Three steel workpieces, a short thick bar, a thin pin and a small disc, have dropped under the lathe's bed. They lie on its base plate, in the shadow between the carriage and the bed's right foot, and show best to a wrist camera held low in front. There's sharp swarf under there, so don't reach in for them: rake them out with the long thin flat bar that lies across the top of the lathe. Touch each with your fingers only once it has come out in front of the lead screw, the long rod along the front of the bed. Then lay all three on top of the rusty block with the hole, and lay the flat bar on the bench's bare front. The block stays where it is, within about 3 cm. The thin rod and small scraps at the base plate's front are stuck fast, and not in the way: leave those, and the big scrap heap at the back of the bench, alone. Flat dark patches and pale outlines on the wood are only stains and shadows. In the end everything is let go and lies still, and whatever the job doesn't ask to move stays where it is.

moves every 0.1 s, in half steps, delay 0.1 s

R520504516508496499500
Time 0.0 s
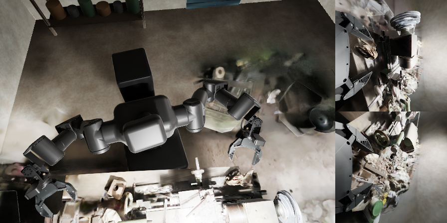C565 R383738235547556432418499442108e372748340 L591743285482559421402496520108e561737394

R543508533514492498500
R574512557524484499494
R594518575534478496494
R581514564528482498492
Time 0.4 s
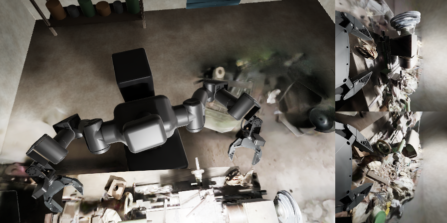C565 R394741243554562444423510437106e369745340 L591743285482559421402496520108e561737394

R556510547520488501495
R525504523510494503500
R503498510e481470509
R492498501
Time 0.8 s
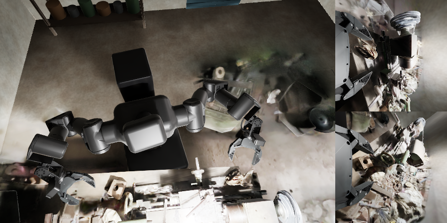C565 R405742251559568456429518432099e362737341 L591743285482559421402496520108e561737394

R496500501
hold
hold
R525502503507506491492
R551502506512510482492
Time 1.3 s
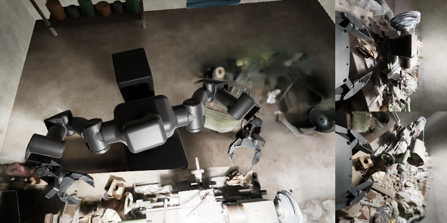C565 R405743251559568457429518432099e361734341 L591743285482559421402496520108e561737394

R592498512522518471476e463402539
R629496518531524460480e465374557
R656498524540530449469e471372558
R669504529549536441478e479396543
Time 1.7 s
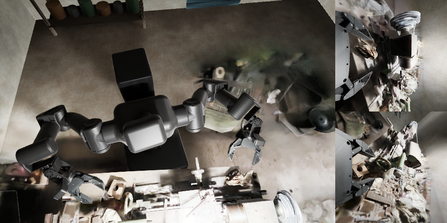C565 R420742252566562457429532438075e357725345 L591743285482559421402496520108e561737394

R661516530553534445469e486434518
R645526532546524454478
R634524521533516459474
R631524515529514462483
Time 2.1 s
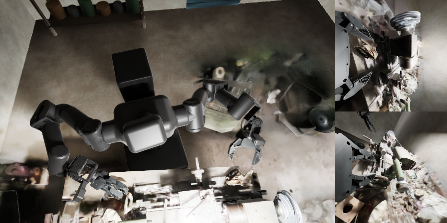C565 R450744254576549457437570468042e354714347 L591743285482559421402496520108e561737394

R626530506526512464485
R625532502524510467492
R623538496524510469492
R621544486524512469495e557636422
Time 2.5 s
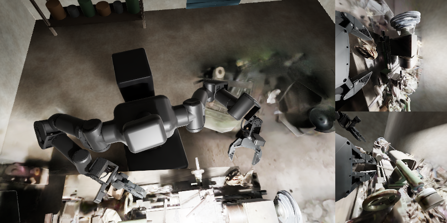C565 R472749252581538455452587486025e353724333 L591743285482559421402496520108e561737394

R605540485521510473495e578638462
R595528486517508474500e587624487
R556506495506502485500
R516498496
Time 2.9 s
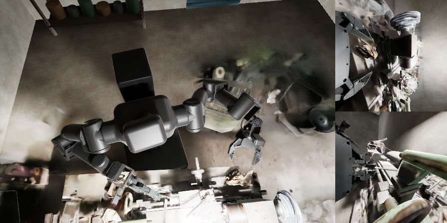C565 R489757250583531454465594500020e363744326 L591743285482559421402496520108e561737394

R502496498
hold
hold
R509502495
R517506492
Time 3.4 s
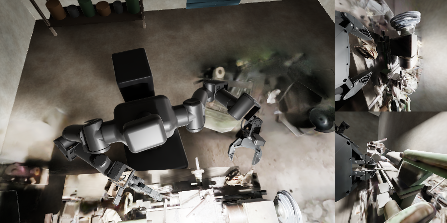C565 R490756249584530454466594500019e365746325 L591743285482559421402496520108e561737394

R526512487
R534514482
R532510482
R526504485e535530491
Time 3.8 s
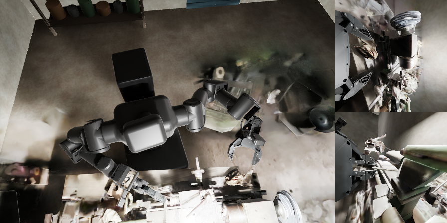C565 R495759247584530454466594500019e370751323 L591743285482559421402496520108e561737394

R519504490e526522499
R511506493
R505508495502502500481
R502508498502502502481
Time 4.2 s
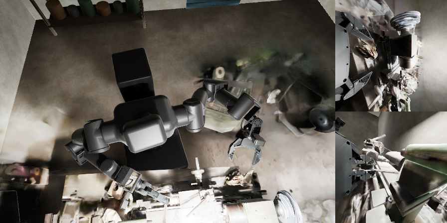C565 R498759245584529454467594500015e375755321 L591743285482559421402496520108e561737394

R500504498500500500488
R500500500500500500495
R500500500500500500495
R500500500500500500495
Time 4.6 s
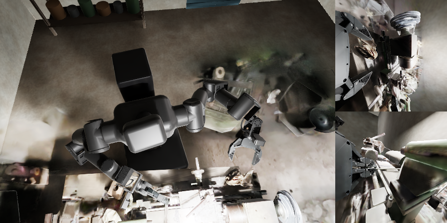C565 R498759245584530454467594501005e375756322 L591743285482559421402496520108e561737394

hold
hold
R497496508
R494492517
R484488546500494498495
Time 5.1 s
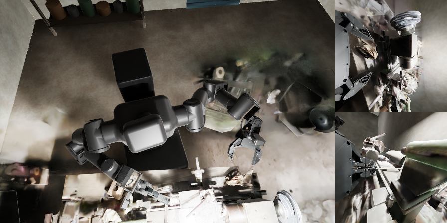C565 R498759246584530454466594501005e374754323 L591743285482559421402496520108e561737394

R475484570499490496495
R468488599499482494495
R464492613499476492495
R457498620503472494495e421378542
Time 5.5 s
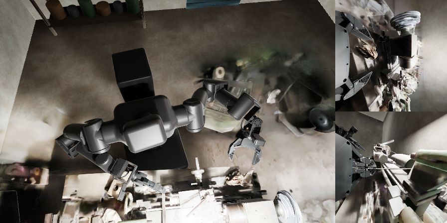C565 R494756260589525462471596496005e364743329 L591743285482559421402496520108e561737394

R453498619507472495495e434374539
R450496615509472493495
R450496615511472493495
R453506605513474494495
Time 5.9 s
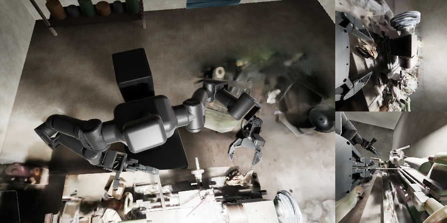C565 R485754283596520481479598495005e351719335 L591743285482559421402496520108e561737394

R457514592513476494495
R476554547514482496495
R491588511514488498495e497552446
R501580494508492497495e504564451
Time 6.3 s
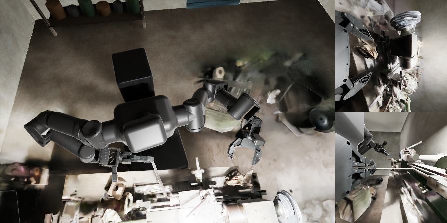C565 R478762298598517497483598501005e348709334 L591743285482559421402496520108e561737394

R507554493505494495495
R505524495
R504504498
R504492499
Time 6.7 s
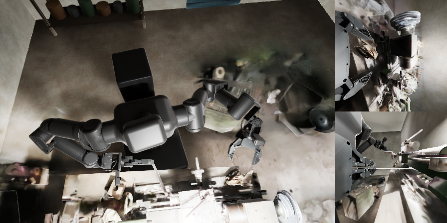C565 R478772297599516501484599504005e348718328 L591743285482559421402496520108e561737394

R502494502
R502496502
R502496502
R502496502
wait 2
R491492495500498512495
R482488488501494526495
R471480481500490546495
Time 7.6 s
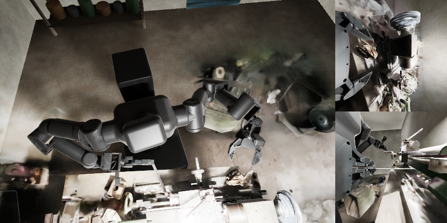C565 R478771296598522502478597505005e347715325 L591743285482559421402496520108e561737394

R463476479498486561495
R469472480492482562495
R477480477490482562495
R485486476485480558495
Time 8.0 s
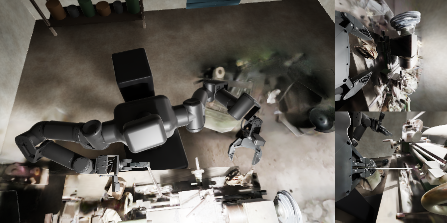C565 R471768292579560511440580502005e345705312 L591743285482559421402496520108e561737394

R487490479481476555495
R489498479478474551495
R489506479476472547495
R489512477476472545495
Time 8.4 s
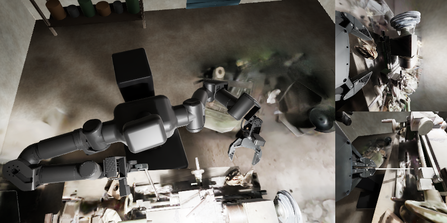C565 R468767289548587513415550485005e355693278 L591743285482559421402496520108e561737394

R489512477476472545495
R490512473476472545495
R494510472475472543495e644468415
R502518469476480531495e615506439
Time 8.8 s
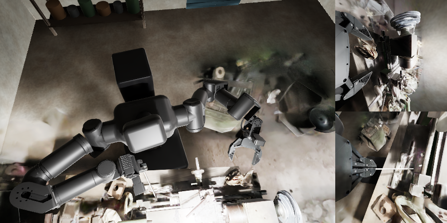C565 R464770286514599505409515462005e381677252 L591743285482559421402496520108e561737394

R511526476480486519495
R511536474479490509495
R512544470478494499495e552526479
R510546468479498497495e544530482
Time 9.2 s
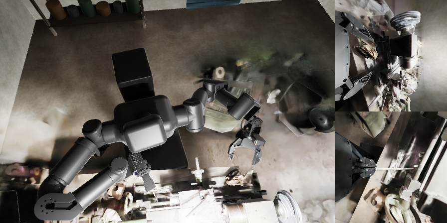C565 R466775279504599489412499452005e400678244 L591743285482559421402496520108e561737394

R507548473484498498495
R513544462482498498495
R516542454481500496495
R520540451481500494495
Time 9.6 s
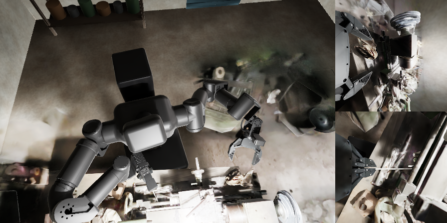C565 R469784273508597476413495451005e408682241 L591743285482559421402496520108e561737394

R520540451481500494495
R520540451481500496495
R520538449481500496495
R521524463490494497495
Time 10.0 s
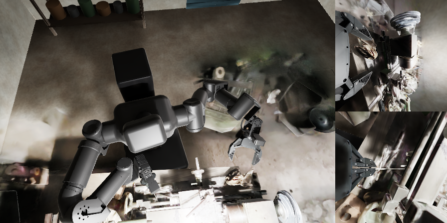C565 R474791263513592464413493450005e416686240 L591743285482559421402496520108e561737394

R519510477496488501495
R524500483496486501495
R526496483496486499495
R526496483498484498495e490490501
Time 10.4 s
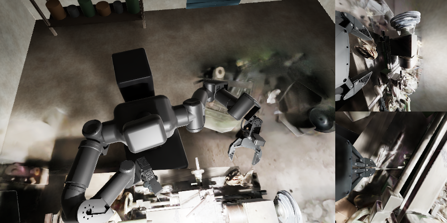C565 R478794260516591463418491443005e419685240 L591743285482559421402496520108e561737394

R526496483498484498495e488492502
R528496482498486496495
R500500500500500500495
R500500500500500500495
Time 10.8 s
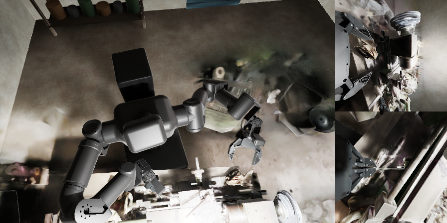C565 R480793260518592465422492437005e418683240 L591743285482559421402496520108e561737394

R502502498
R496500497
R495500495
R499500494
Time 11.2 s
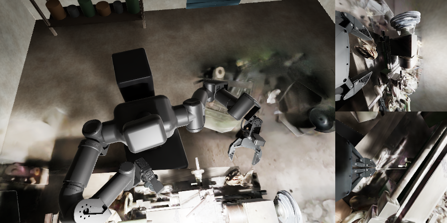C565 R479794261519592466424492436005e417683240 L591743285482559421402496520108e561737394

R499500494
R499498494500502502495
R499496494502502504495
R501496494
R503494496502500502495
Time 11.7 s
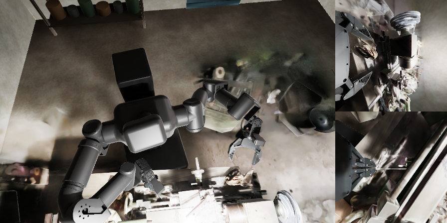C565 R479793261518593467423492436005e417682240 L591743285482559421402496520108e561737394

R504494498502498504495
R504492498502498504495e488496502
R504494498502498502495e486502500
R506496497502492500495
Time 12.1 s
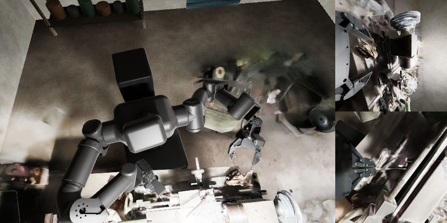C565 R479793261516594469424491435005e416681240 L591743285482559421402496520108e561737394

R508498497500486500495
R507498495498488500495
R507498493498492500495
R507498493498492500495
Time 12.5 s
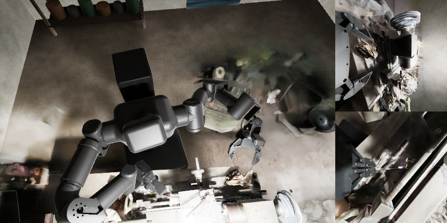C565 R479792261518594470429491430005e415679241 L591743285482559421402496520108e561737394

R507498495498492500495
R507498495498492500495
R507498495498492500495
R507498495498492500495e496502501
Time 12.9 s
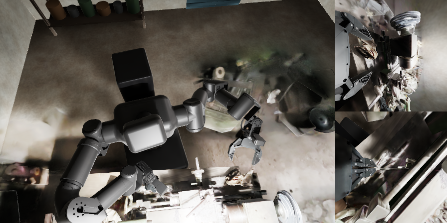C565 R480792260519594471433490426005e416678241 L591743285482559421402496520108e561737394

R507498495e496504499
R510498497500496500495
R510498497
R510496497498496500495
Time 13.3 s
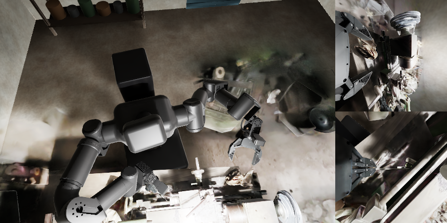C565 R481793260519594471436489424005e416678241 L591743285482559421402496520108e561737394

R510496497
R512496496498496498495
R512498496500494498495
R510498497
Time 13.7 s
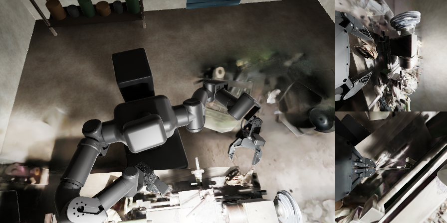C565 R482792260520594471438489423005e417677241 L591743285482559421402496520108e561737394

R507496493498496500495
R507496495
R509496495e496510499
R510496497498496500495e496512497
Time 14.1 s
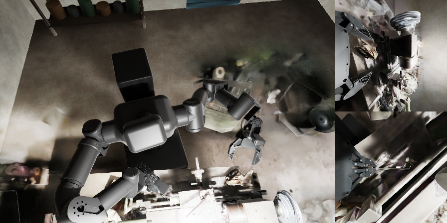C565 R483792259520594471440488421005e417677241 L591743285482559421402496520108e561737394

R512498496
R512498498
R510498499500498498495
R508498499500496500495
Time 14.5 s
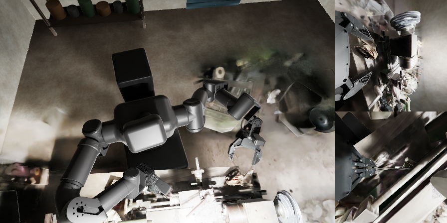C565 R484792258520593471441488420005e417678241 L591743285482559421402496520108e561737394

R510498497
R511496495498496500495
R510498497
R510496499498496498495e498510498
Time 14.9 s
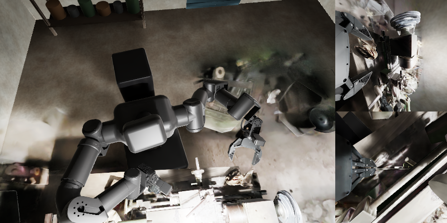C565 R484792258520594471443487419005e417678241 L591743285482559421402496520108e561737394

R510496499e496510499
R510498499
R510498497500498500495
R510498499500496500495
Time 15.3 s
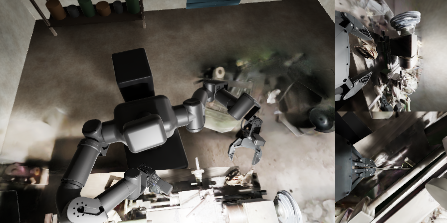C565 R485792258521593470444487418005e417679241 L591743285482559421402496520108e561737394

R512498498
R512496496498496498495
R512496496e498508498
R510496499498496500495e496510499
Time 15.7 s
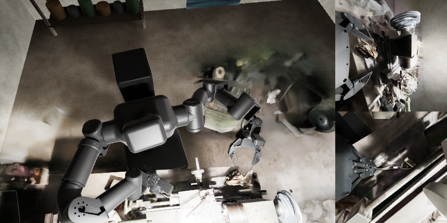C565 R486792258521593471446486417005e418679241 L591743285482559421402496520108e561737394

R510498499
R512498498500496498495
R510498499
R510498499500496500495
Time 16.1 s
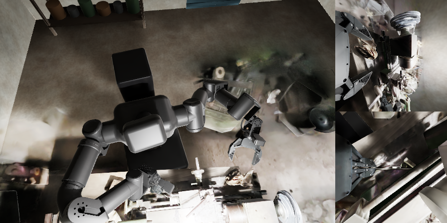C565 R487792257522593471448486416005e418680240 L591743285482559421402496520108e561737394

R510496499500496500495
R512496498500494498495
R510496499e496508499
R510496499498496500495e498510498
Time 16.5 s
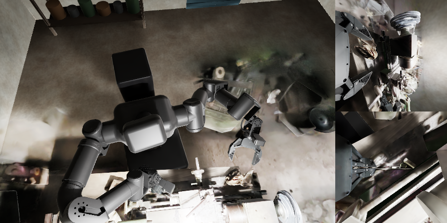C565 R488792258522593472450486414005e418679241 L591743285482559421402496520108e561737394

R510498499
R512498500500496498495
R510498501
R508498501
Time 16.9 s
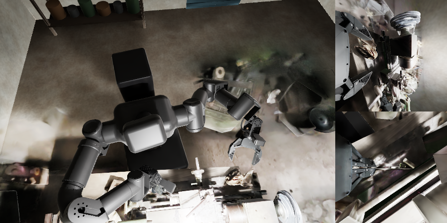C565 R489792257523593471452485413005e418680240 L591743285482559421402496520108e561737394

R508496499500496500495
R510496501500494500495
R512496498500494498495e498506498
R510496501e494510499
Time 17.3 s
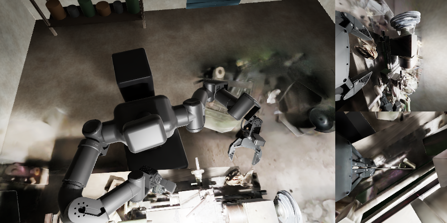C565 R490792258523593472455485412005e418680240 L591743285482559421402496520108e561737394

R506498501
R504498499
R504498499
R504498499
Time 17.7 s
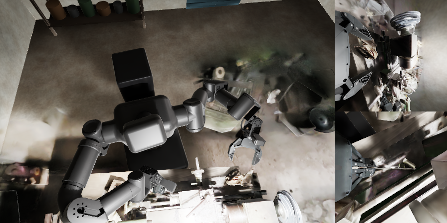C565 R491792258524593473456486412005e418681240 L591743285482559421402496520108e561737394

R504498499
hold
hold
hold
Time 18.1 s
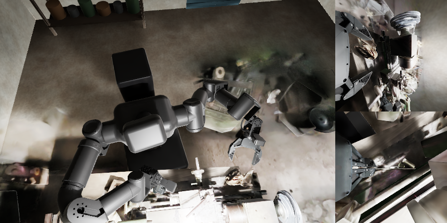C565 R491792258525593473456486412005e418681240 L591743285482559421402496520108e561737394

hold
R500500500500496500495
R502500500500492500495
R503498506502486500495
R505498505502484500495
R503500510502484498495
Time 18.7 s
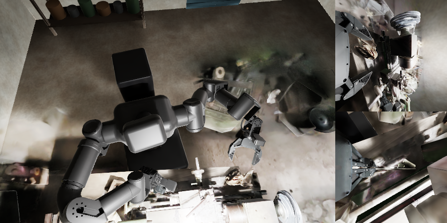C565 R492792259527593476462487408005e417680240 L591743285482559421402496520108e561737394

R504500512504486498495
R503500520506488499495
R503500524508488499495
R504502528508488499495e494506499
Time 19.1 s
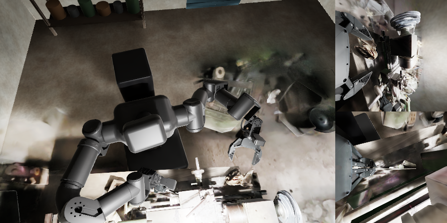C565 R493792261531593481470490405005e417679241 L591743285482559421402496520108e561737394

R502500528506490499495
R502502528506494499495
R500502528506496499495
R498500516
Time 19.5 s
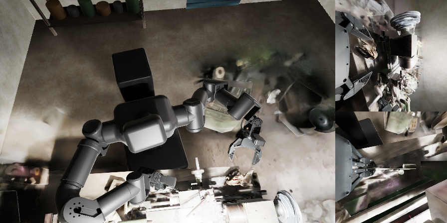C565 R494792266532594486475494403005e416680241 L591743285482559421402496520108e561737394

R499500510
R501500504
R501500504
R501500504
R501500504
R501500504
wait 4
R498494500500500502495
R498488500501502504495
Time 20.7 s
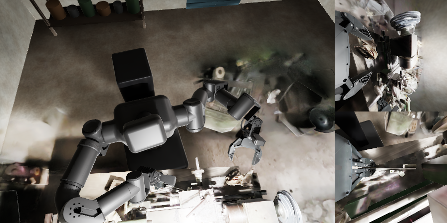C565 R494792267532594488475496403005e416680241 L591743285482559421402496520108e561737394

R496480499501500508495
R495472495499500510495
R478480483497506506495
R462492475494512503495
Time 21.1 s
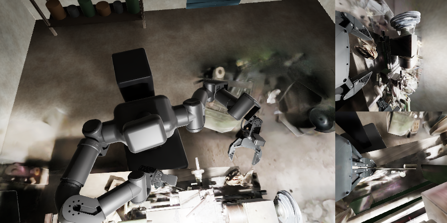C565 R492788268527596489475496403005e416676241 L591743285482559421402496520108e561737394

R444502475496516502495
R442504475496516502495
R459510481498512502495
R478514489498506500495
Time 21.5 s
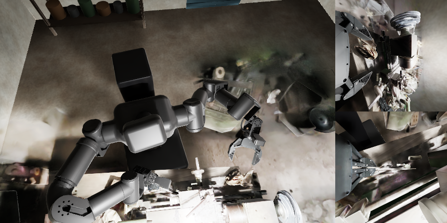C565 R483788264525596484466493406005e409676242 L591743285482559421402496520108e561737394

R491518493
R492520499
R497514504502500502495
R499510508502496502495
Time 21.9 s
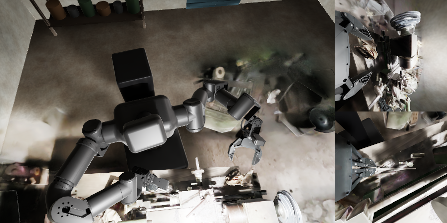C565 R482791264525595483465493407005e407678242 L591743285482559421402496520108e561737394

R498506516504492499495
R497504521504492499495e494508499
R495502521504492501495
R499502520504492499495
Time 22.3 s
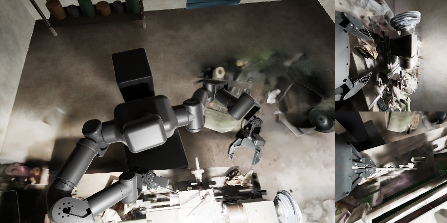C565 R482792267527595487469495405005e407679242 L591743285482559421402496520108e561737394

R498502518504492499495
R498502514502494500495
R497502504
R496502501
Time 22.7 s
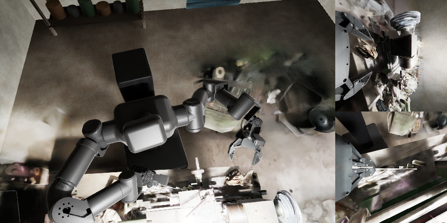C565 R483792270528595490474497404005e407679242 L591743285482559421402496520108e561737394

R496502499
R496502499
R496502499
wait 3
R498486498
R498474496502500498495
R511464505507492491495
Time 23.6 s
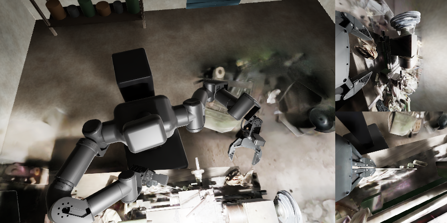C565 R481791270528596491474498403005e407679242 L591743285482559421402496520108e561737394

R522462515513486488495
R542484541521468491495
R556506561527454492495
R547524548522464495495
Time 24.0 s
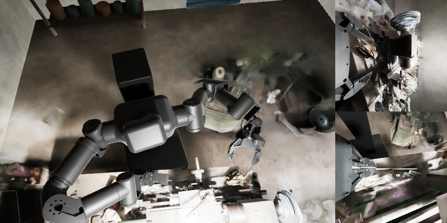C565 R486787277533594509491512401005e405676243 L591743285482559421402496520108e561737394

R530532530514480498495
R514536514506492503495
R505540507501498506495
R502534502
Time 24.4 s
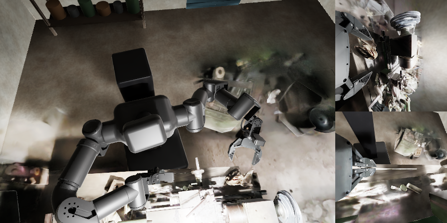C565 R491793283531593521504520402005e413680241 L591743285482559421402496520108e561737394

R502526504
R504512501
R504504501
hold
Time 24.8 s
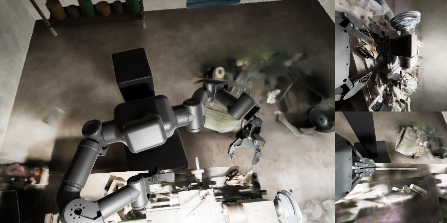C565 R491797283530593520504520402005e415683240 L591743285482559421402496520108e561737394

hold
R502500502502500502514
R502498502502500502507
R501496494500500500505
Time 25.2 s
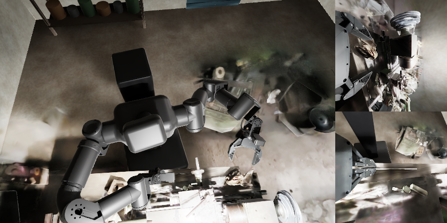C565 R491797283530593521504521402009e416683240 L591743285482559421402496520108e561737394

R502494484
R501494478
R503494475
R502496484
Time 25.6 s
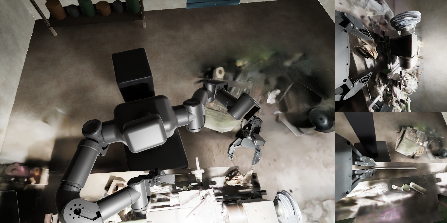C565 R492797281530593521504521402012e415682240 L591743285482559421402496520108e561737394

R501496492
hold
hold
hold
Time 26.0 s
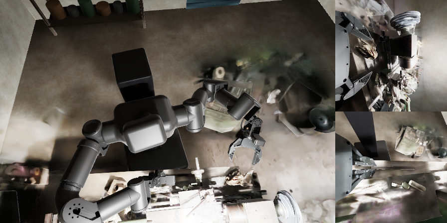C565 R492796279530593521504521402012e414681240 L591743285482559421402496520108e561737394

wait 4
R502486500
R502472500
R515468488492510485500
R527472476486520472500
R531482474485528464505
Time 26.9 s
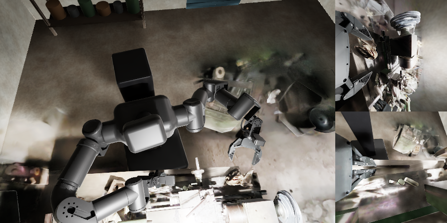C565 R495791276537592515500516401012e410681241 L591743285482559421402496520108e561737394

R533492474483532460505
R531498478484532458507
R532500482484532458505
R521504489490526467505
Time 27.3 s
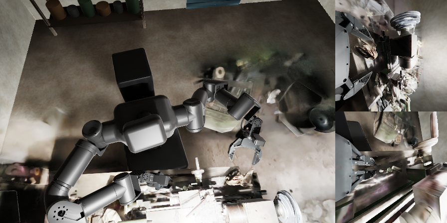C565 R504787267564576490481502402017e397693242 L591743285482559421402496520108e561737394

R514508500495520476500
R506508501499510490500
R499510508
R499504504
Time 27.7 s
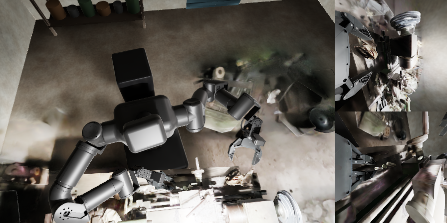C565 R506787265572565478470501404021e394704244 L591743285482559421402496520108e561737394

R499502504
R499502504
R499502504
R499502504
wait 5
R508506499
R514510496502502504500
R527514488503502506500
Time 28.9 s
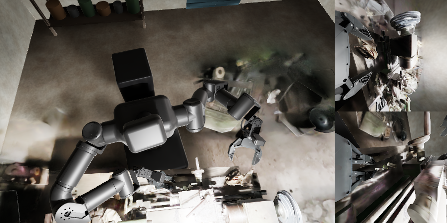C565 R507789266572567479471502404021e396704244 L591743285482559421402496520108e561737394

R537514487501502506500
R537510487
R535504487
R527500488
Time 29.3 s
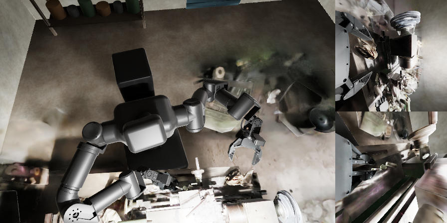C565 R512791264569569479469502405021e403705242 L591743285482559421402496520108e561737394

R521498491
R511498495500500500478
R505498495500500500478
R503496496500500500486
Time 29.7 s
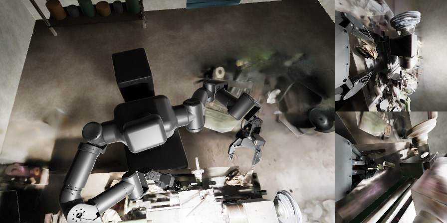C565 R515792264569570479469502405012e406705241 L591743285482559421402496520108e561737394

R503496496500500500491
R503496496498500498491
R503496496498500498491
hold
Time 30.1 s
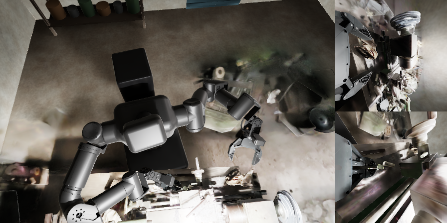C565 R516791263569569479470502405009e406705241 L591743285482559421402496520108e561737394

hold
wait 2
R494488501
R486476504
R459464507
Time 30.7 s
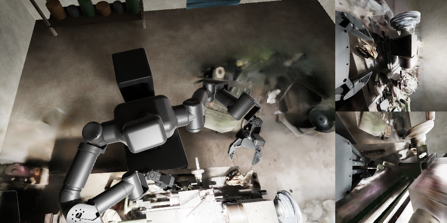C565 R515790263569569479470502405009e404704241 L591743285482559421402496520108e561737394

R435460512
R395472517500502502491
R372482523
R360492522
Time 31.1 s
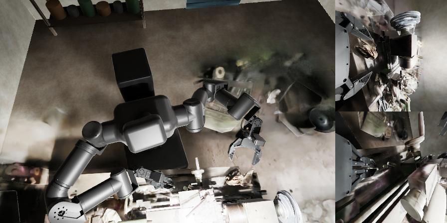C565 R500783266569569479470501405009e388699247 L591743285482559421402496520108e561737394

R361492518502504504491
R362492506502506504491e312506704
R367488497502508502491e322560813
R366488479500510500491
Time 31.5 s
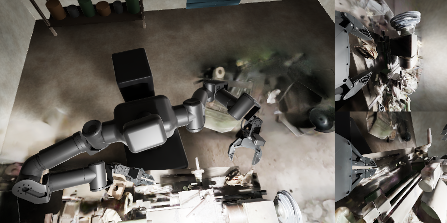C565 R474782270568571481471502404009e357697277 L591743285482559421402496520108e561737394

R363486471500510498491e457542854
R339494458500514502491e504492796
R321506458503514508491e528456718
R333510459503510508491
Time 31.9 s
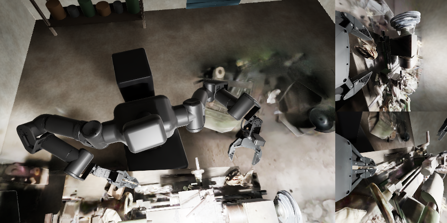C565 R451779265570569480470503405009e346704329 L591743285482559421402496520108e561737394

R356506460501506504491
R374510464501506504491
R389516468501506504491
R437530482
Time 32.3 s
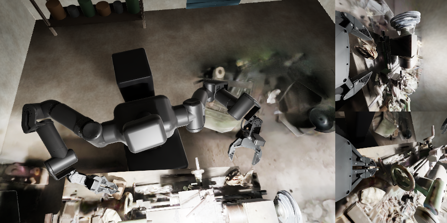C565 R424780258567571479467503406009e350698345 L591743285482559421402496520108e561737394

R475544493
R502534502
R502520502e500516498
R502508500e502512504
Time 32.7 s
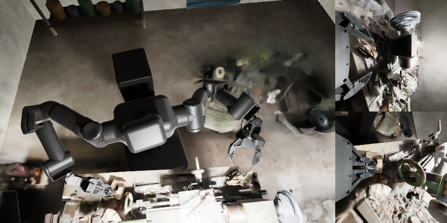C565 R418787257566571478466503406009e350699344 L591743285482559421402496520108e561737394

hold
hold
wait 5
R500500500500500500514
R500500500500500500508
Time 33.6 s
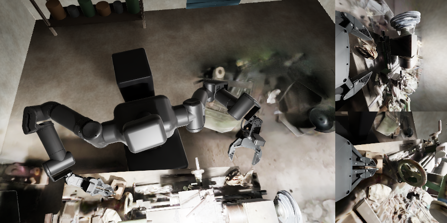C565 R419787257567571478466503406010e350700344 L591743285482559421402496520108e561737394

R500500500500500500506
hold
hold
hold
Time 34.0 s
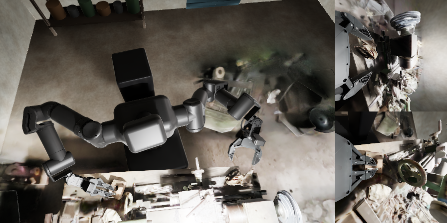C565 R419787257567571478466503406017e350700345 L591743285482559421402496520108e561737394

R496488502
R492476503
R493460507
R493450509
R545468522498498500506
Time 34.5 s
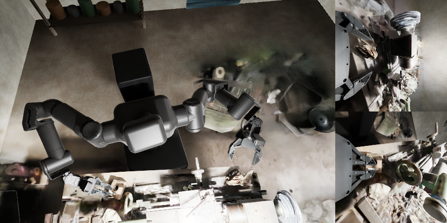C565 R417782258567571478466503406017e351699347 L591743285482559421402496520108e561737394

R599492536498498498506
R636502551499494496510
R640504555501492496508
R642502550501492494511e475544429
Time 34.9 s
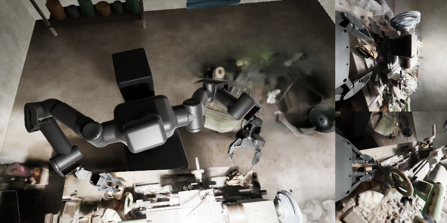C565 R435781263566571476465501406025e351699345 L591743285482559421402496520108e561737394

R639502547501492494508e473560397
R636500537499492494509
R633500531499490494506
R628502520498490496500
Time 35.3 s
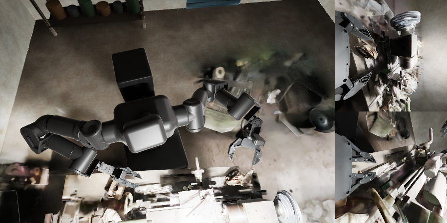C565 R461782270569569477466503406035e347711325 L591743285482559421402496520108e561737394

R618508507498490498500
R626512494496494499500e614710433
R654506488496492497500e655732436
R678498489495486493500e682714422
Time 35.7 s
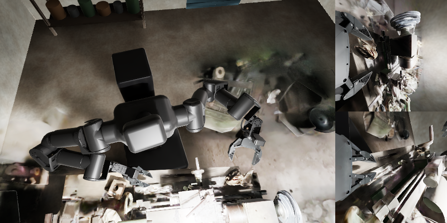C565 R475786270568570478466503406038e354729306 L591743285482559421402496520108e561737394

R686490486493484491500e690670413
R667488485493486491500e669612420
R633494483497492492500
R587506485
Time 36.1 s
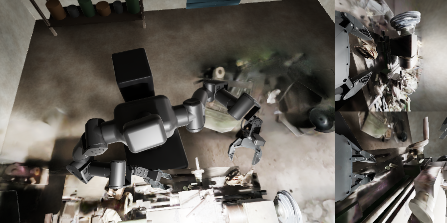C565 R505786267572566480472502404038e383758295 L591743285482559421402496520108e561737394

R563504492
R532502496e525502479
R512500498e504496483
hold
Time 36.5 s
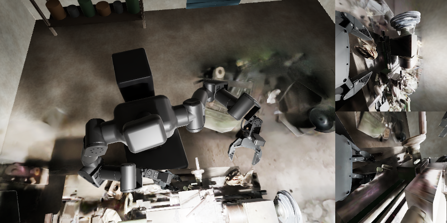C565 R515787266573565481473502404038e395762290 L591743285482559421402496520108e561737394

hold
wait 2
R508504497
R515508494
R529514492
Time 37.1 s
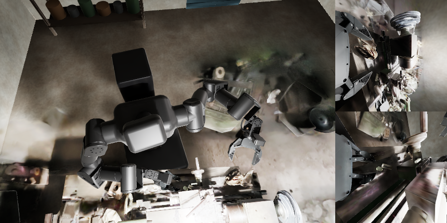C565 R516788265573566481473502404038e396762289 L591743285482559421402496520108e561737394

R537518491e523498477
R537512493e527498476
R533504492
R528498494
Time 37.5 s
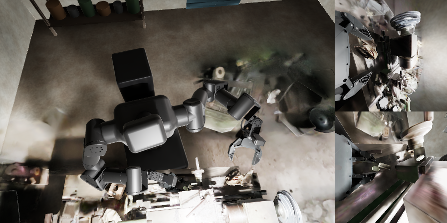C565 R522791263573566481473502404038e400762286 L591743285482559421402496520108e561737394

R522500495
R512500496498498500462
R504498501498498500462
R500498500500500500472
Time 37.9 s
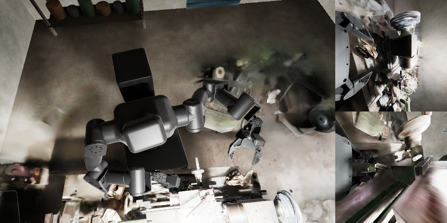C565 R526791262573565481474502404027e403762284 L591743285482559421402496520108e561737394

R500500500500500500474
R500500500500500500474
R500500500500500500474
R492486503
R486474504
R459462509
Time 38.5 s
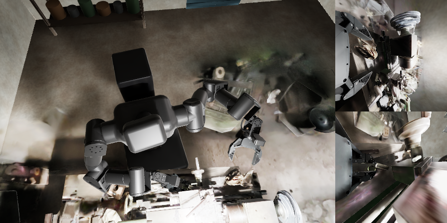C565 R525790263573566481474501403026e402762285 L591743285482559421402496520108e561737394

R431460515
R392476520500504500490
R368488523500506500490e351444535
R357498531502506502490e326408543
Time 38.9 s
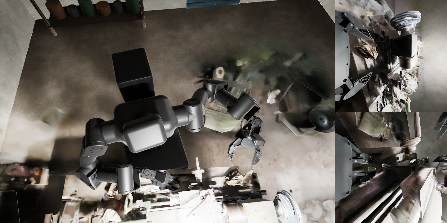C565 R509783266574565480473502404026e389757289 L591743285482559421402496520108e561737394

R354500529501504504490
R356498527501504504490
R354500525503504506490
R355504515503504508490
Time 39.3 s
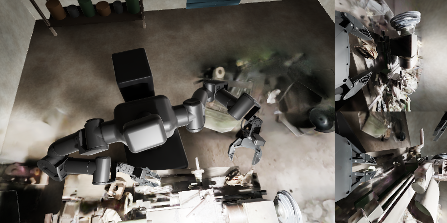C565 R482780269573564477468502405026e357728295 L591743285482559421402496520108e561737394

R354508507503502508490e534154358
R344506492503502508490e580204383
R323502474505504509490e590262432
R310498452503506510490e578318476
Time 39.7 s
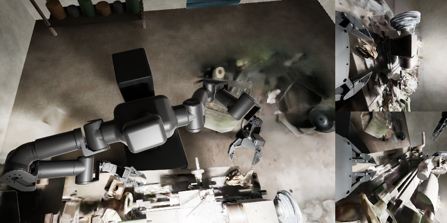C565 R462779270573564476467503406026e353680281 L591743285482559421402496520108e561737394

R318494437499508510490e553380505
R366510449499508508490
R413520465499506504490
R457536481
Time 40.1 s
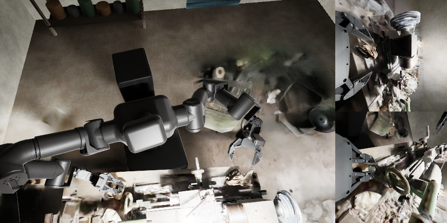C565 R432779260570567474463503407026e362660280 L591743285482559421402496520108e561737394

R485548494
R502536502
R502520500
R502508500
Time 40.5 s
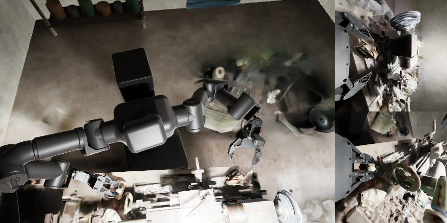C565 R429786258569567473462502408026e358666280 L591743285482559421402496520108e561737394

hold
hold
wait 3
R500500500500500500514
R500500500500500500509
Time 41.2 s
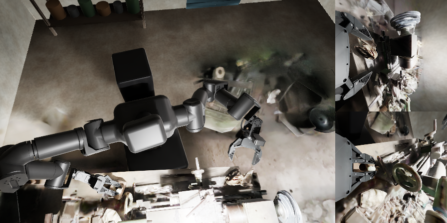C565 R429787258569567473462502408027e358667280 L591743285482559421402496520108e561737394

R500500500500500500507
hold
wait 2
R494488503
R490476503
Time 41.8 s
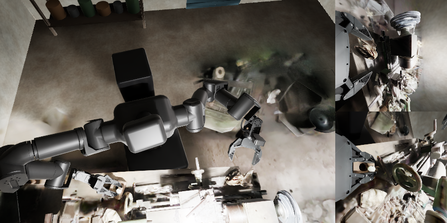C565 R429787259569567473462502408034e358666280 L591743285482559421402496520108e561737394

R493460507
R495448511
R550468526
R602496539500502500500
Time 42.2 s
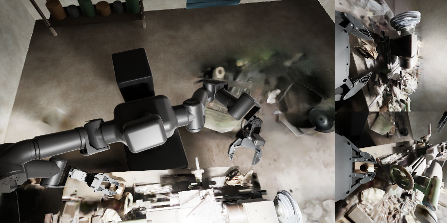C565 R429780260568568473461502408034e361661280 L591743285482559421402496520108e561737394

R642500552501502494500
R644500552501502494500
R643498544501502494500
R640496534501502492500
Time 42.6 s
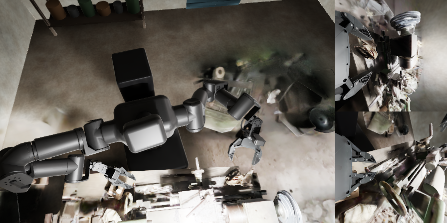C565 R452782269567569471459501409034e356675281 L591743285482559421402496520108e561737394

R636492521499502490500
R630490507499504490500
R632490493499506492500e583806610
R645484485497504490500e642770550
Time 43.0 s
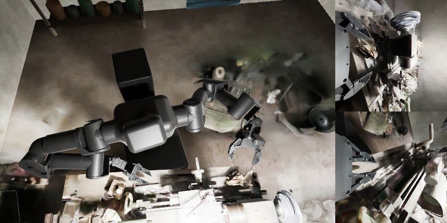C565 R473786273566569470458502409034e352718297 L591743285482559421402496520108e561737394

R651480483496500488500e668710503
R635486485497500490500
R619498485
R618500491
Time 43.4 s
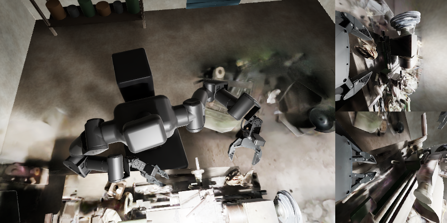C565 R498785270568566467456501410034e380757302 L591743285482559421402496520108e561737394

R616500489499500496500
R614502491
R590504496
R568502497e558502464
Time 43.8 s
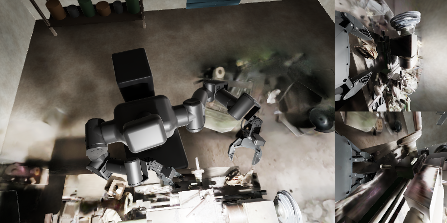C565 R520786268569565467455502411034e403767299 L591743285482559421402496520108e561737394

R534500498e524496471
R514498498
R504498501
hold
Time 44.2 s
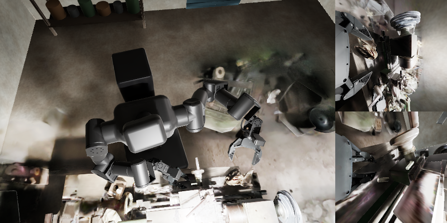C565 R526787267569565467455502411034e409767296 L591743285482559421402496520108e561737394

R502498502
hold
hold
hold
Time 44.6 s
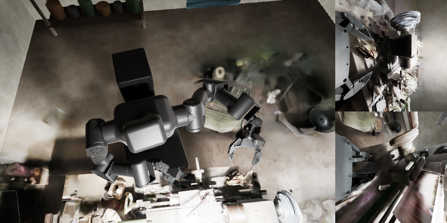C565 R526787267569564467456502410034e409767295 L591743285482559421402496520108e561737394

hold
R481498509500494502500
R464496517501488506500
R440496522502476512493
R429496529502468516493e454468437
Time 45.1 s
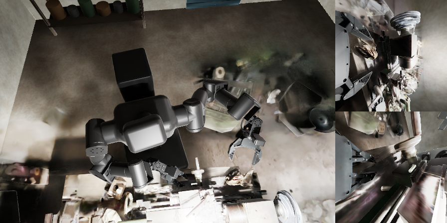C565 R522787271569567474463502407033e406765293 L591743285482559421402496520108e561737394

R431500527499458522492e464456412
R439508528497450525495
R458506521497458521500
R470506514498468516500
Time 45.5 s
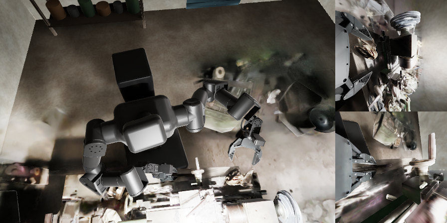C565 R509788280563577497493501400025e401759279 L591743285482559421402496520108e561737394

R487504508499484508500e498470454
R493502495497496504500
hold
hold
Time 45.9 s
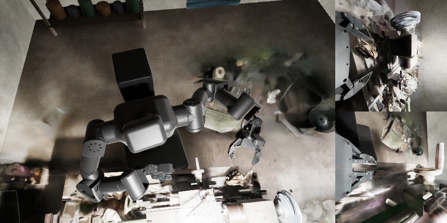C565 R506788282559581502503500400025e401754272 L591743285482559421402496520108e561737394

hold
hold
R500508500
R500514500
R498528502e468478486
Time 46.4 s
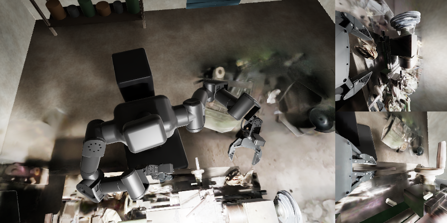C565 R506789281559581502504500400025e401753271 L591743285482559421402496520108e561737394

R498538502e459472481
R492538497
R494532501
R498520500
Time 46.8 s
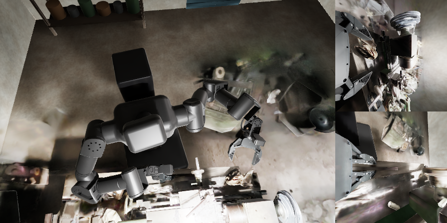C565 R507795281559581502504500400025e396750269 L591743285482559421402496520108e561737394

R498512502e488480481
R500504498500502500475e489476477
R495504495498500500475
R498502496500500500483
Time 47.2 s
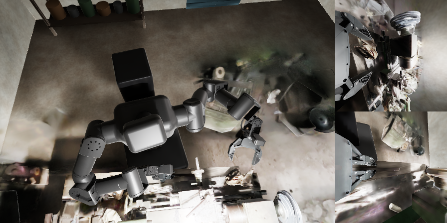C565 R507797282559581502503500400015e394747267 L591743285482559421402496520108e561737394

R498502498500500500487
R498502498500500500486
R498502498500500500486
hold
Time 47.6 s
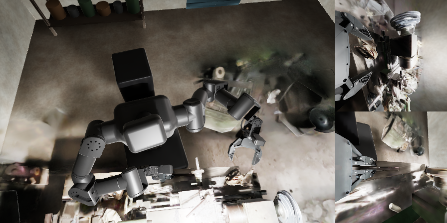C565 R507797282559580503504501400014e394747266 L591743285482559421402496520108e561737394

hold
R498492498
R498484500
R502464500
R508446501e517482474
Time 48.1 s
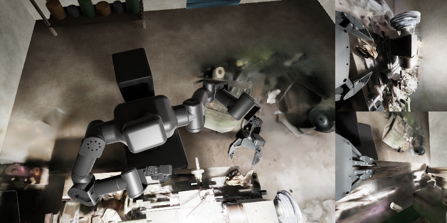C565 R505797282558582503503501400014e394746266 L591743285482559421402496520108e561737394

R514448498e514474468
R512460496
R506478501
R508488501
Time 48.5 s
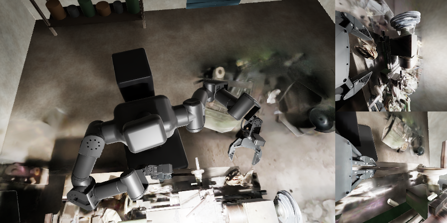C565 R505790281558581502503500400014e396743262 L591743285482559421402496520108e561737394

R508490501
R508490501
R506490503
R506492503
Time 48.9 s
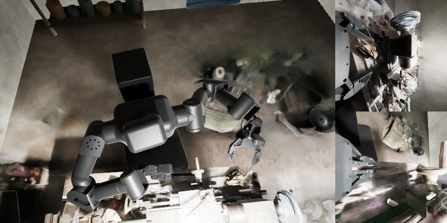C565 R505789281558581502503500400014e396743262 L591743285482559421402496520108e561737394

R506494501
R504496501
R504496499
hold
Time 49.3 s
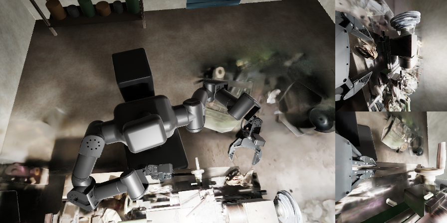C565 R506789282559581502504500400014e396743262 L591743285482559421402496520108e561737394

hold
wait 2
R493498495500510502490
R488496487501520506490
R481494480503532508490
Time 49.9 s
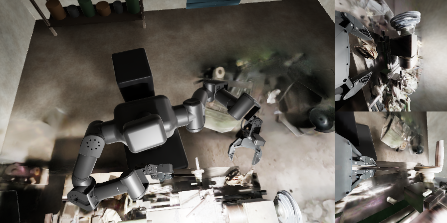C565 R505788280558581499499500400014e396743262 L591743285482559421402496520108e561737394

R477492475503542510490e500500500
R470494474505546511490e498496498
R468496474504544514490
R470496472504544514490
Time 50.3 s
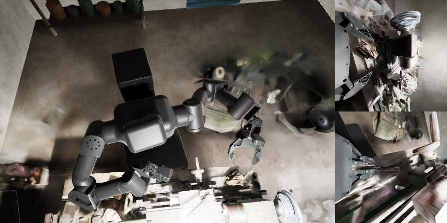C565 R501785275550585484468501405014e397743261 L591743285482559421402496520108e561737394

R475494477504544512490
R481500476503544508490e502464469
R489502475502540504490
R493508465496536502490
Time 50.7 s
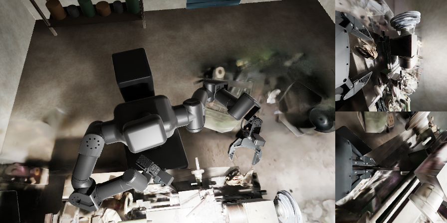C565 R497784269538589473439502421014e398740259 L591743285482559421402496520108e561737394

R499510464494532503490e524436451
R514514466492514501490e530456464
R527516462486502498490
R533520461486500498490
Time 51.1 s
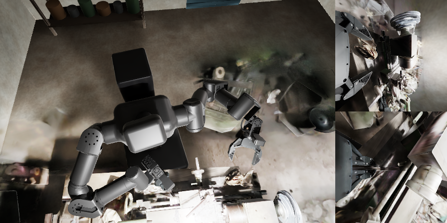C565 R499786262532587463426499433014e402731250 L591743285482559421402496520108e561737394

R534522467490498497490e529492488
R529518472490494499490e524482485
R523512473486490502490
R514508486486482504490
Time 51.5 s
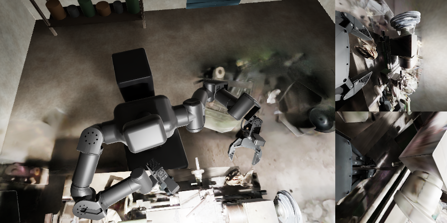C565 R505789255535583457427495432014e406729248 L591743285482559421402496520108e561737394

R505506495489474507490
R502502498487472510490e512462480
R502500498485474512490e518462482
R502500502487474508490
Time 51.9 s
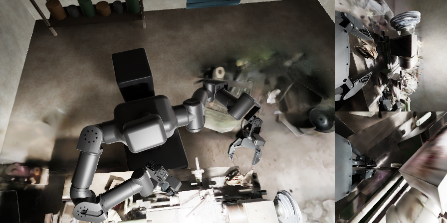C565 R507790254538581456440486421014e408724246 L591743285482559421402496520108e561737394

R504502503492476503490
R501502504496478502490
R501500504498478502490
R501500508500480500490
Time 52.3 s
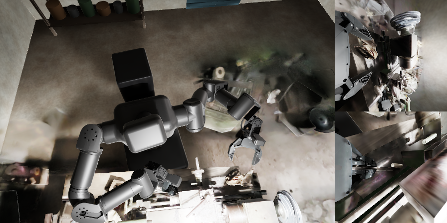C565 R509790256544581460455482413014e409720244 L591743285482559421402496520108e561737394

R501500510500482500490
R500502514502484500490
R502502516504486499490
R500502518504490499490
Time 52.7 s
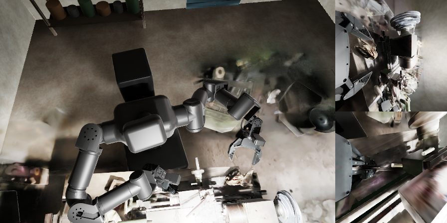C565 R510789259549581467465484408014e407717243 L591743285482559421402496520108e561737394

R503500520502492500490
R503502526502494500490
R504502534
R502504532
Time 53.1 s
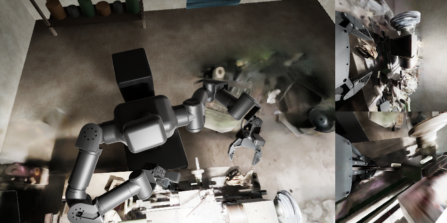C565 R511789263551581471469485406014e408717243 L591743285482559421402496520108e561737394

R502504530
R498504518
R499504510
R497506504
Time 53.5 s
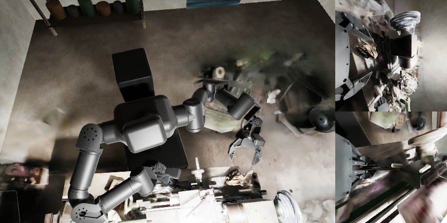C565 R511789267551581471470486406014e410718243 L591743285482559421402496520108e561737394

R498504502
R496504502
R496504502
R498504502
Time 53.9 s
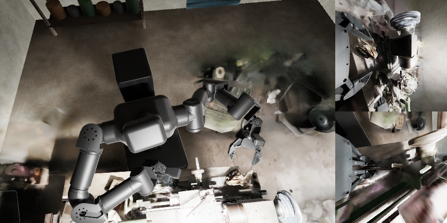C565 R511789267551581472470486406014e410718243 L591743285482559421402496520108e561737394

hold
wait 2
R496498499
R492496499
R482484500500500498490
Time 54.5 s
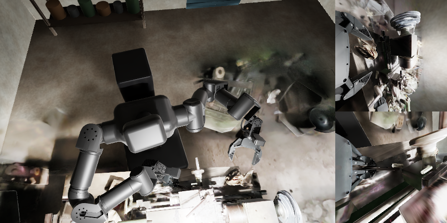C565 R511789267551581472470486406014e409718244 L591743285482559421402496520108e561737394

R476474503497500494490
R478476517501490494490
R482484531507480495490
R485496538510470497490
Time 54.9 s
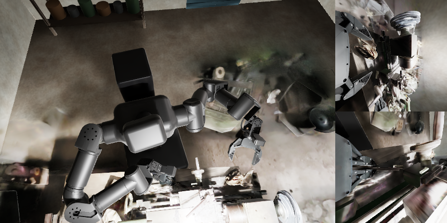C565 R507786271555580476475489404014e403717244 L591743285482559421402496520108e561737394

R487502540512466498490
R487510540512466500490
R490512534510470501490e475500507
R492526519506482501490e483518510
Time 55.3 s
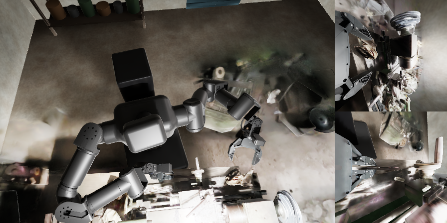C565 R504788280559581498499498400014e397713245 L591743285482559421402496520108e561737394

R501536506504494499490
R498542500
R496542501
R498528500
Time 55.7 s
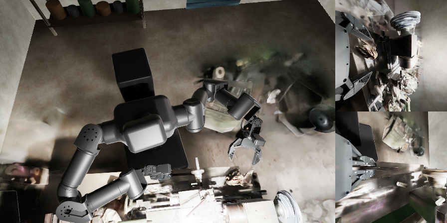C565 R504794282559581503505500400014e395717247 L591743285482559421402496520108e561737394

R498518500
R502506502
hold
hold
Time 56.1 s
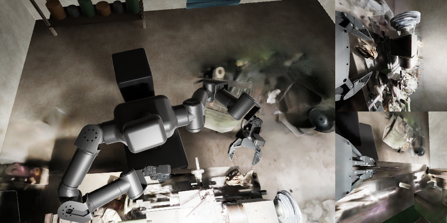C565 R504798282559581503505500400014e395719247 L591743285482559421402496520108e561737394

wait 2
R500500500500500500514
R500500500500500500509
R500500500500500500508
hold
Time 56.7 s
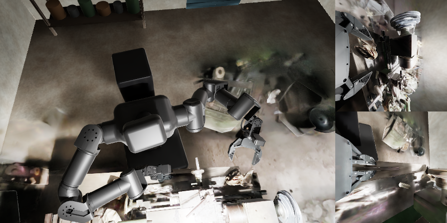C565 R504797282559581503504500400021e395719247 L591743285482559421402496520108e561737394

hold
hold
R500484500
R500470500
R513452490497504494500
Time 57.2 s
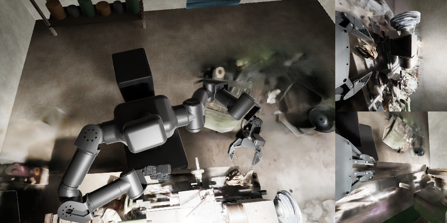C565 R504796282558581503504501400022e395718247 L591743285482559421402496520108e561737394

R522446483497508492500
R554462465498522482506
R584478447496534472506e514560518
R590496448500540472509e524584527
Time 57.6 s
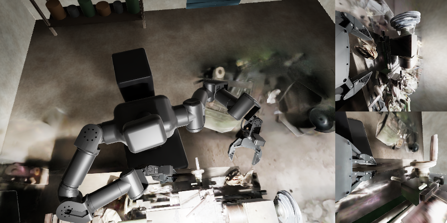C565 R512787276566575494493498400025e397719247 L591743285482559421402496520108e561737394

R591498452502540471506
R572500465501530478506
R553502475500522484500
R526502487501512492500
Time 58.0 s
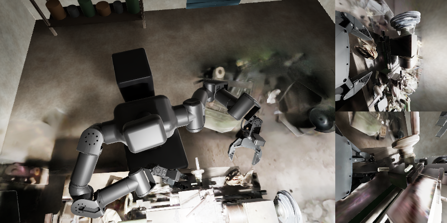C565 R528786266575562476469501405033e403732251 L591743285482559421402496520108e561737394

R508502499
hold
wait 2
R507506495
R513510494501502504500
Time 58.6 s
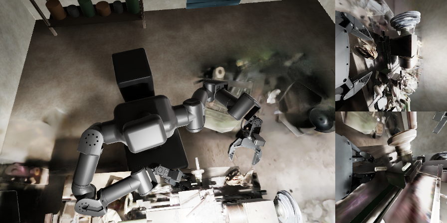C565 R531786266575560474466502406034e405735252 L591743285482559421402496520108e561737394

R525516491501502506500
R533518490503500508500
R532512486
R532502486
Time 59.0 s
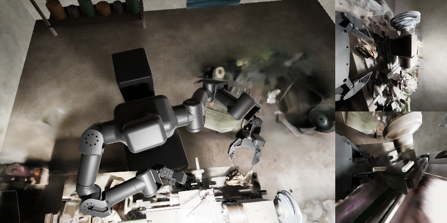C565 R535790264572564474464503407034e411736252 L591743285482559421402496520108e561737394

R523500489
R517500492
R509498495498500500465
R504498498498500500465
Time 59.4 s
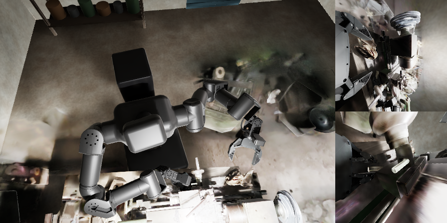C565 R539790262572564474464502407029e415736251 L591743285482559421402496520108e561737394

R500498498500500500475
R500498498500500500479
R500498498500500500479
R499498496498500500479
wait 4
R490490503
R481482509
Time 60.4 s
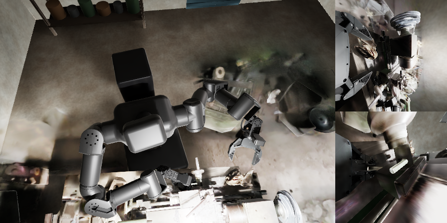C565 R539790262572564473464502407021e414735251 L591743285482559421402496520108e561737394

R458470516
R440462518
R402474521
R374486522
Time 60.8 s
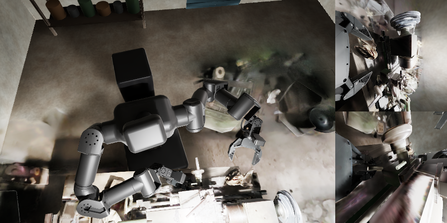C565 R529784265572564473464501407021e405733252 L591743285482559421402496520108e561737394

R356498525504500501490e348488556
R355500531e344478576
R354498529
R354498529502502504490
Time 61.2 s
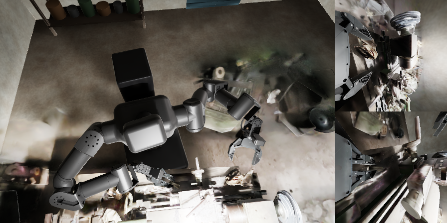C565 R502782268573564474465501406021e377726263 L591743285482559421402496520108e561737394

R354500527502504504490
R354498525e376372649
R351500519506504503490
R350500513507504505490
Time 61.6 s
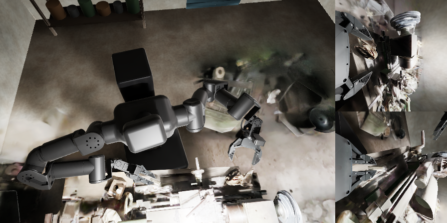C565 R474780272573563473465501406021e351705287 L591743285482559421402496520108e561737394

R351498505505506505490
R351500499503506506490
R350498493503506506490e530368563
R350498491503504506490e535394536
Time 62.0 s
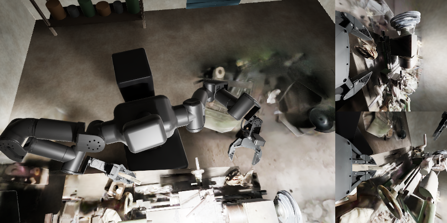C565 R447778272572564473464502407021e346675312 L591743285482559421402496520108e561737394

R376512496503502506490
R402524494
R452538502
R482550502
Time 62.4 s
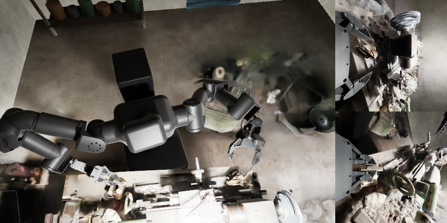C565 R425780270570566473462501407021e350664316 L591743285482559421402496520108e561737394

R504536503
R502522504
R500508502
R500504502
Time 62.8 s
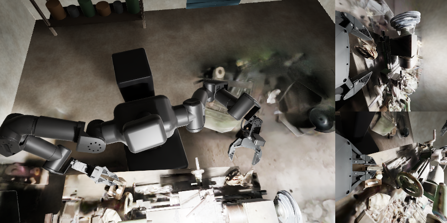C565 R424786270570566473462502407021e348669313 L591743285482559421402496520108e561737394

hold
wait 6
R498500502502500500514
R498500502502500500508
R494490503500500500507
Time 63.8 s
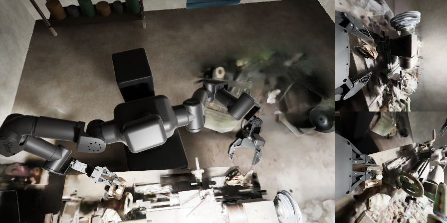C565 R424786271570566473462503407024e348669313 L591743285482559421402496520108e561737394

R488478504
R471464512501500504508
R458456518503500508508
R429456525506500515528
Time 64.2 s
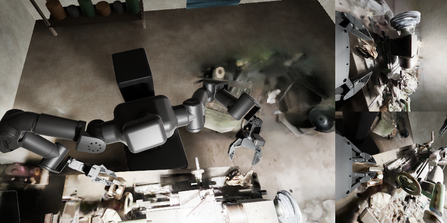C565 R420782273569567474462503407032e351663316 L591743285482559421402496520108e561737394

R409462532509500521524
R419472527507500521529
R438480518504500516517
R471488508503500508510
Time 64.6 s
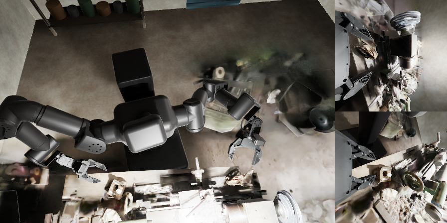C565 R405775278560577478462503407063e359649322 L591743285482559421402496520108e561737394

R488494502e509488493
hold
hold
hold
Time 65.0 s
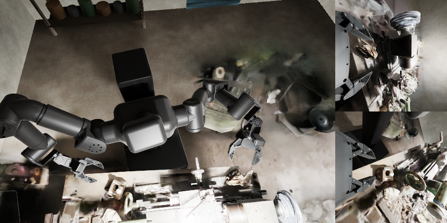C565 R403775279558578479462503408069e361646322 L591743285482559421402496520108e561737394

hold
hold
hold
hold
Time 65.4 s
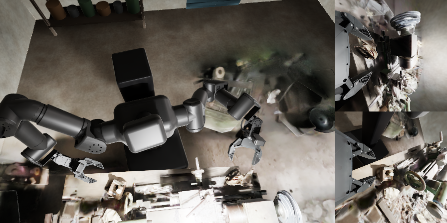C565 R402774279558578478462503408069e361646322 L591743285482559421402496520108e561737394

hold
hold
hold
hold
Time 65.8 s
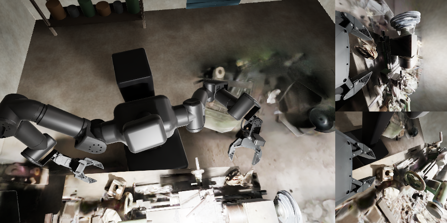C565 R403774279558578478462503408069e361646322 L591743285482559421402496520108e561737394

hold
hold
hold
hold
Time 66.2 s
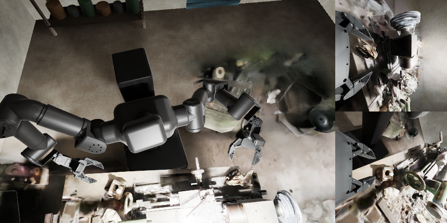C565 R403774279558578478462503408069e361646322 L591743285482559421402496520108e561737394

hold
hold
hold
hold
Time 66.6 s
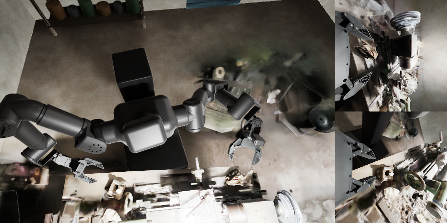C565 R403774279558578478462503408069e361646322 L591743285482559421402496520108e561737394

done
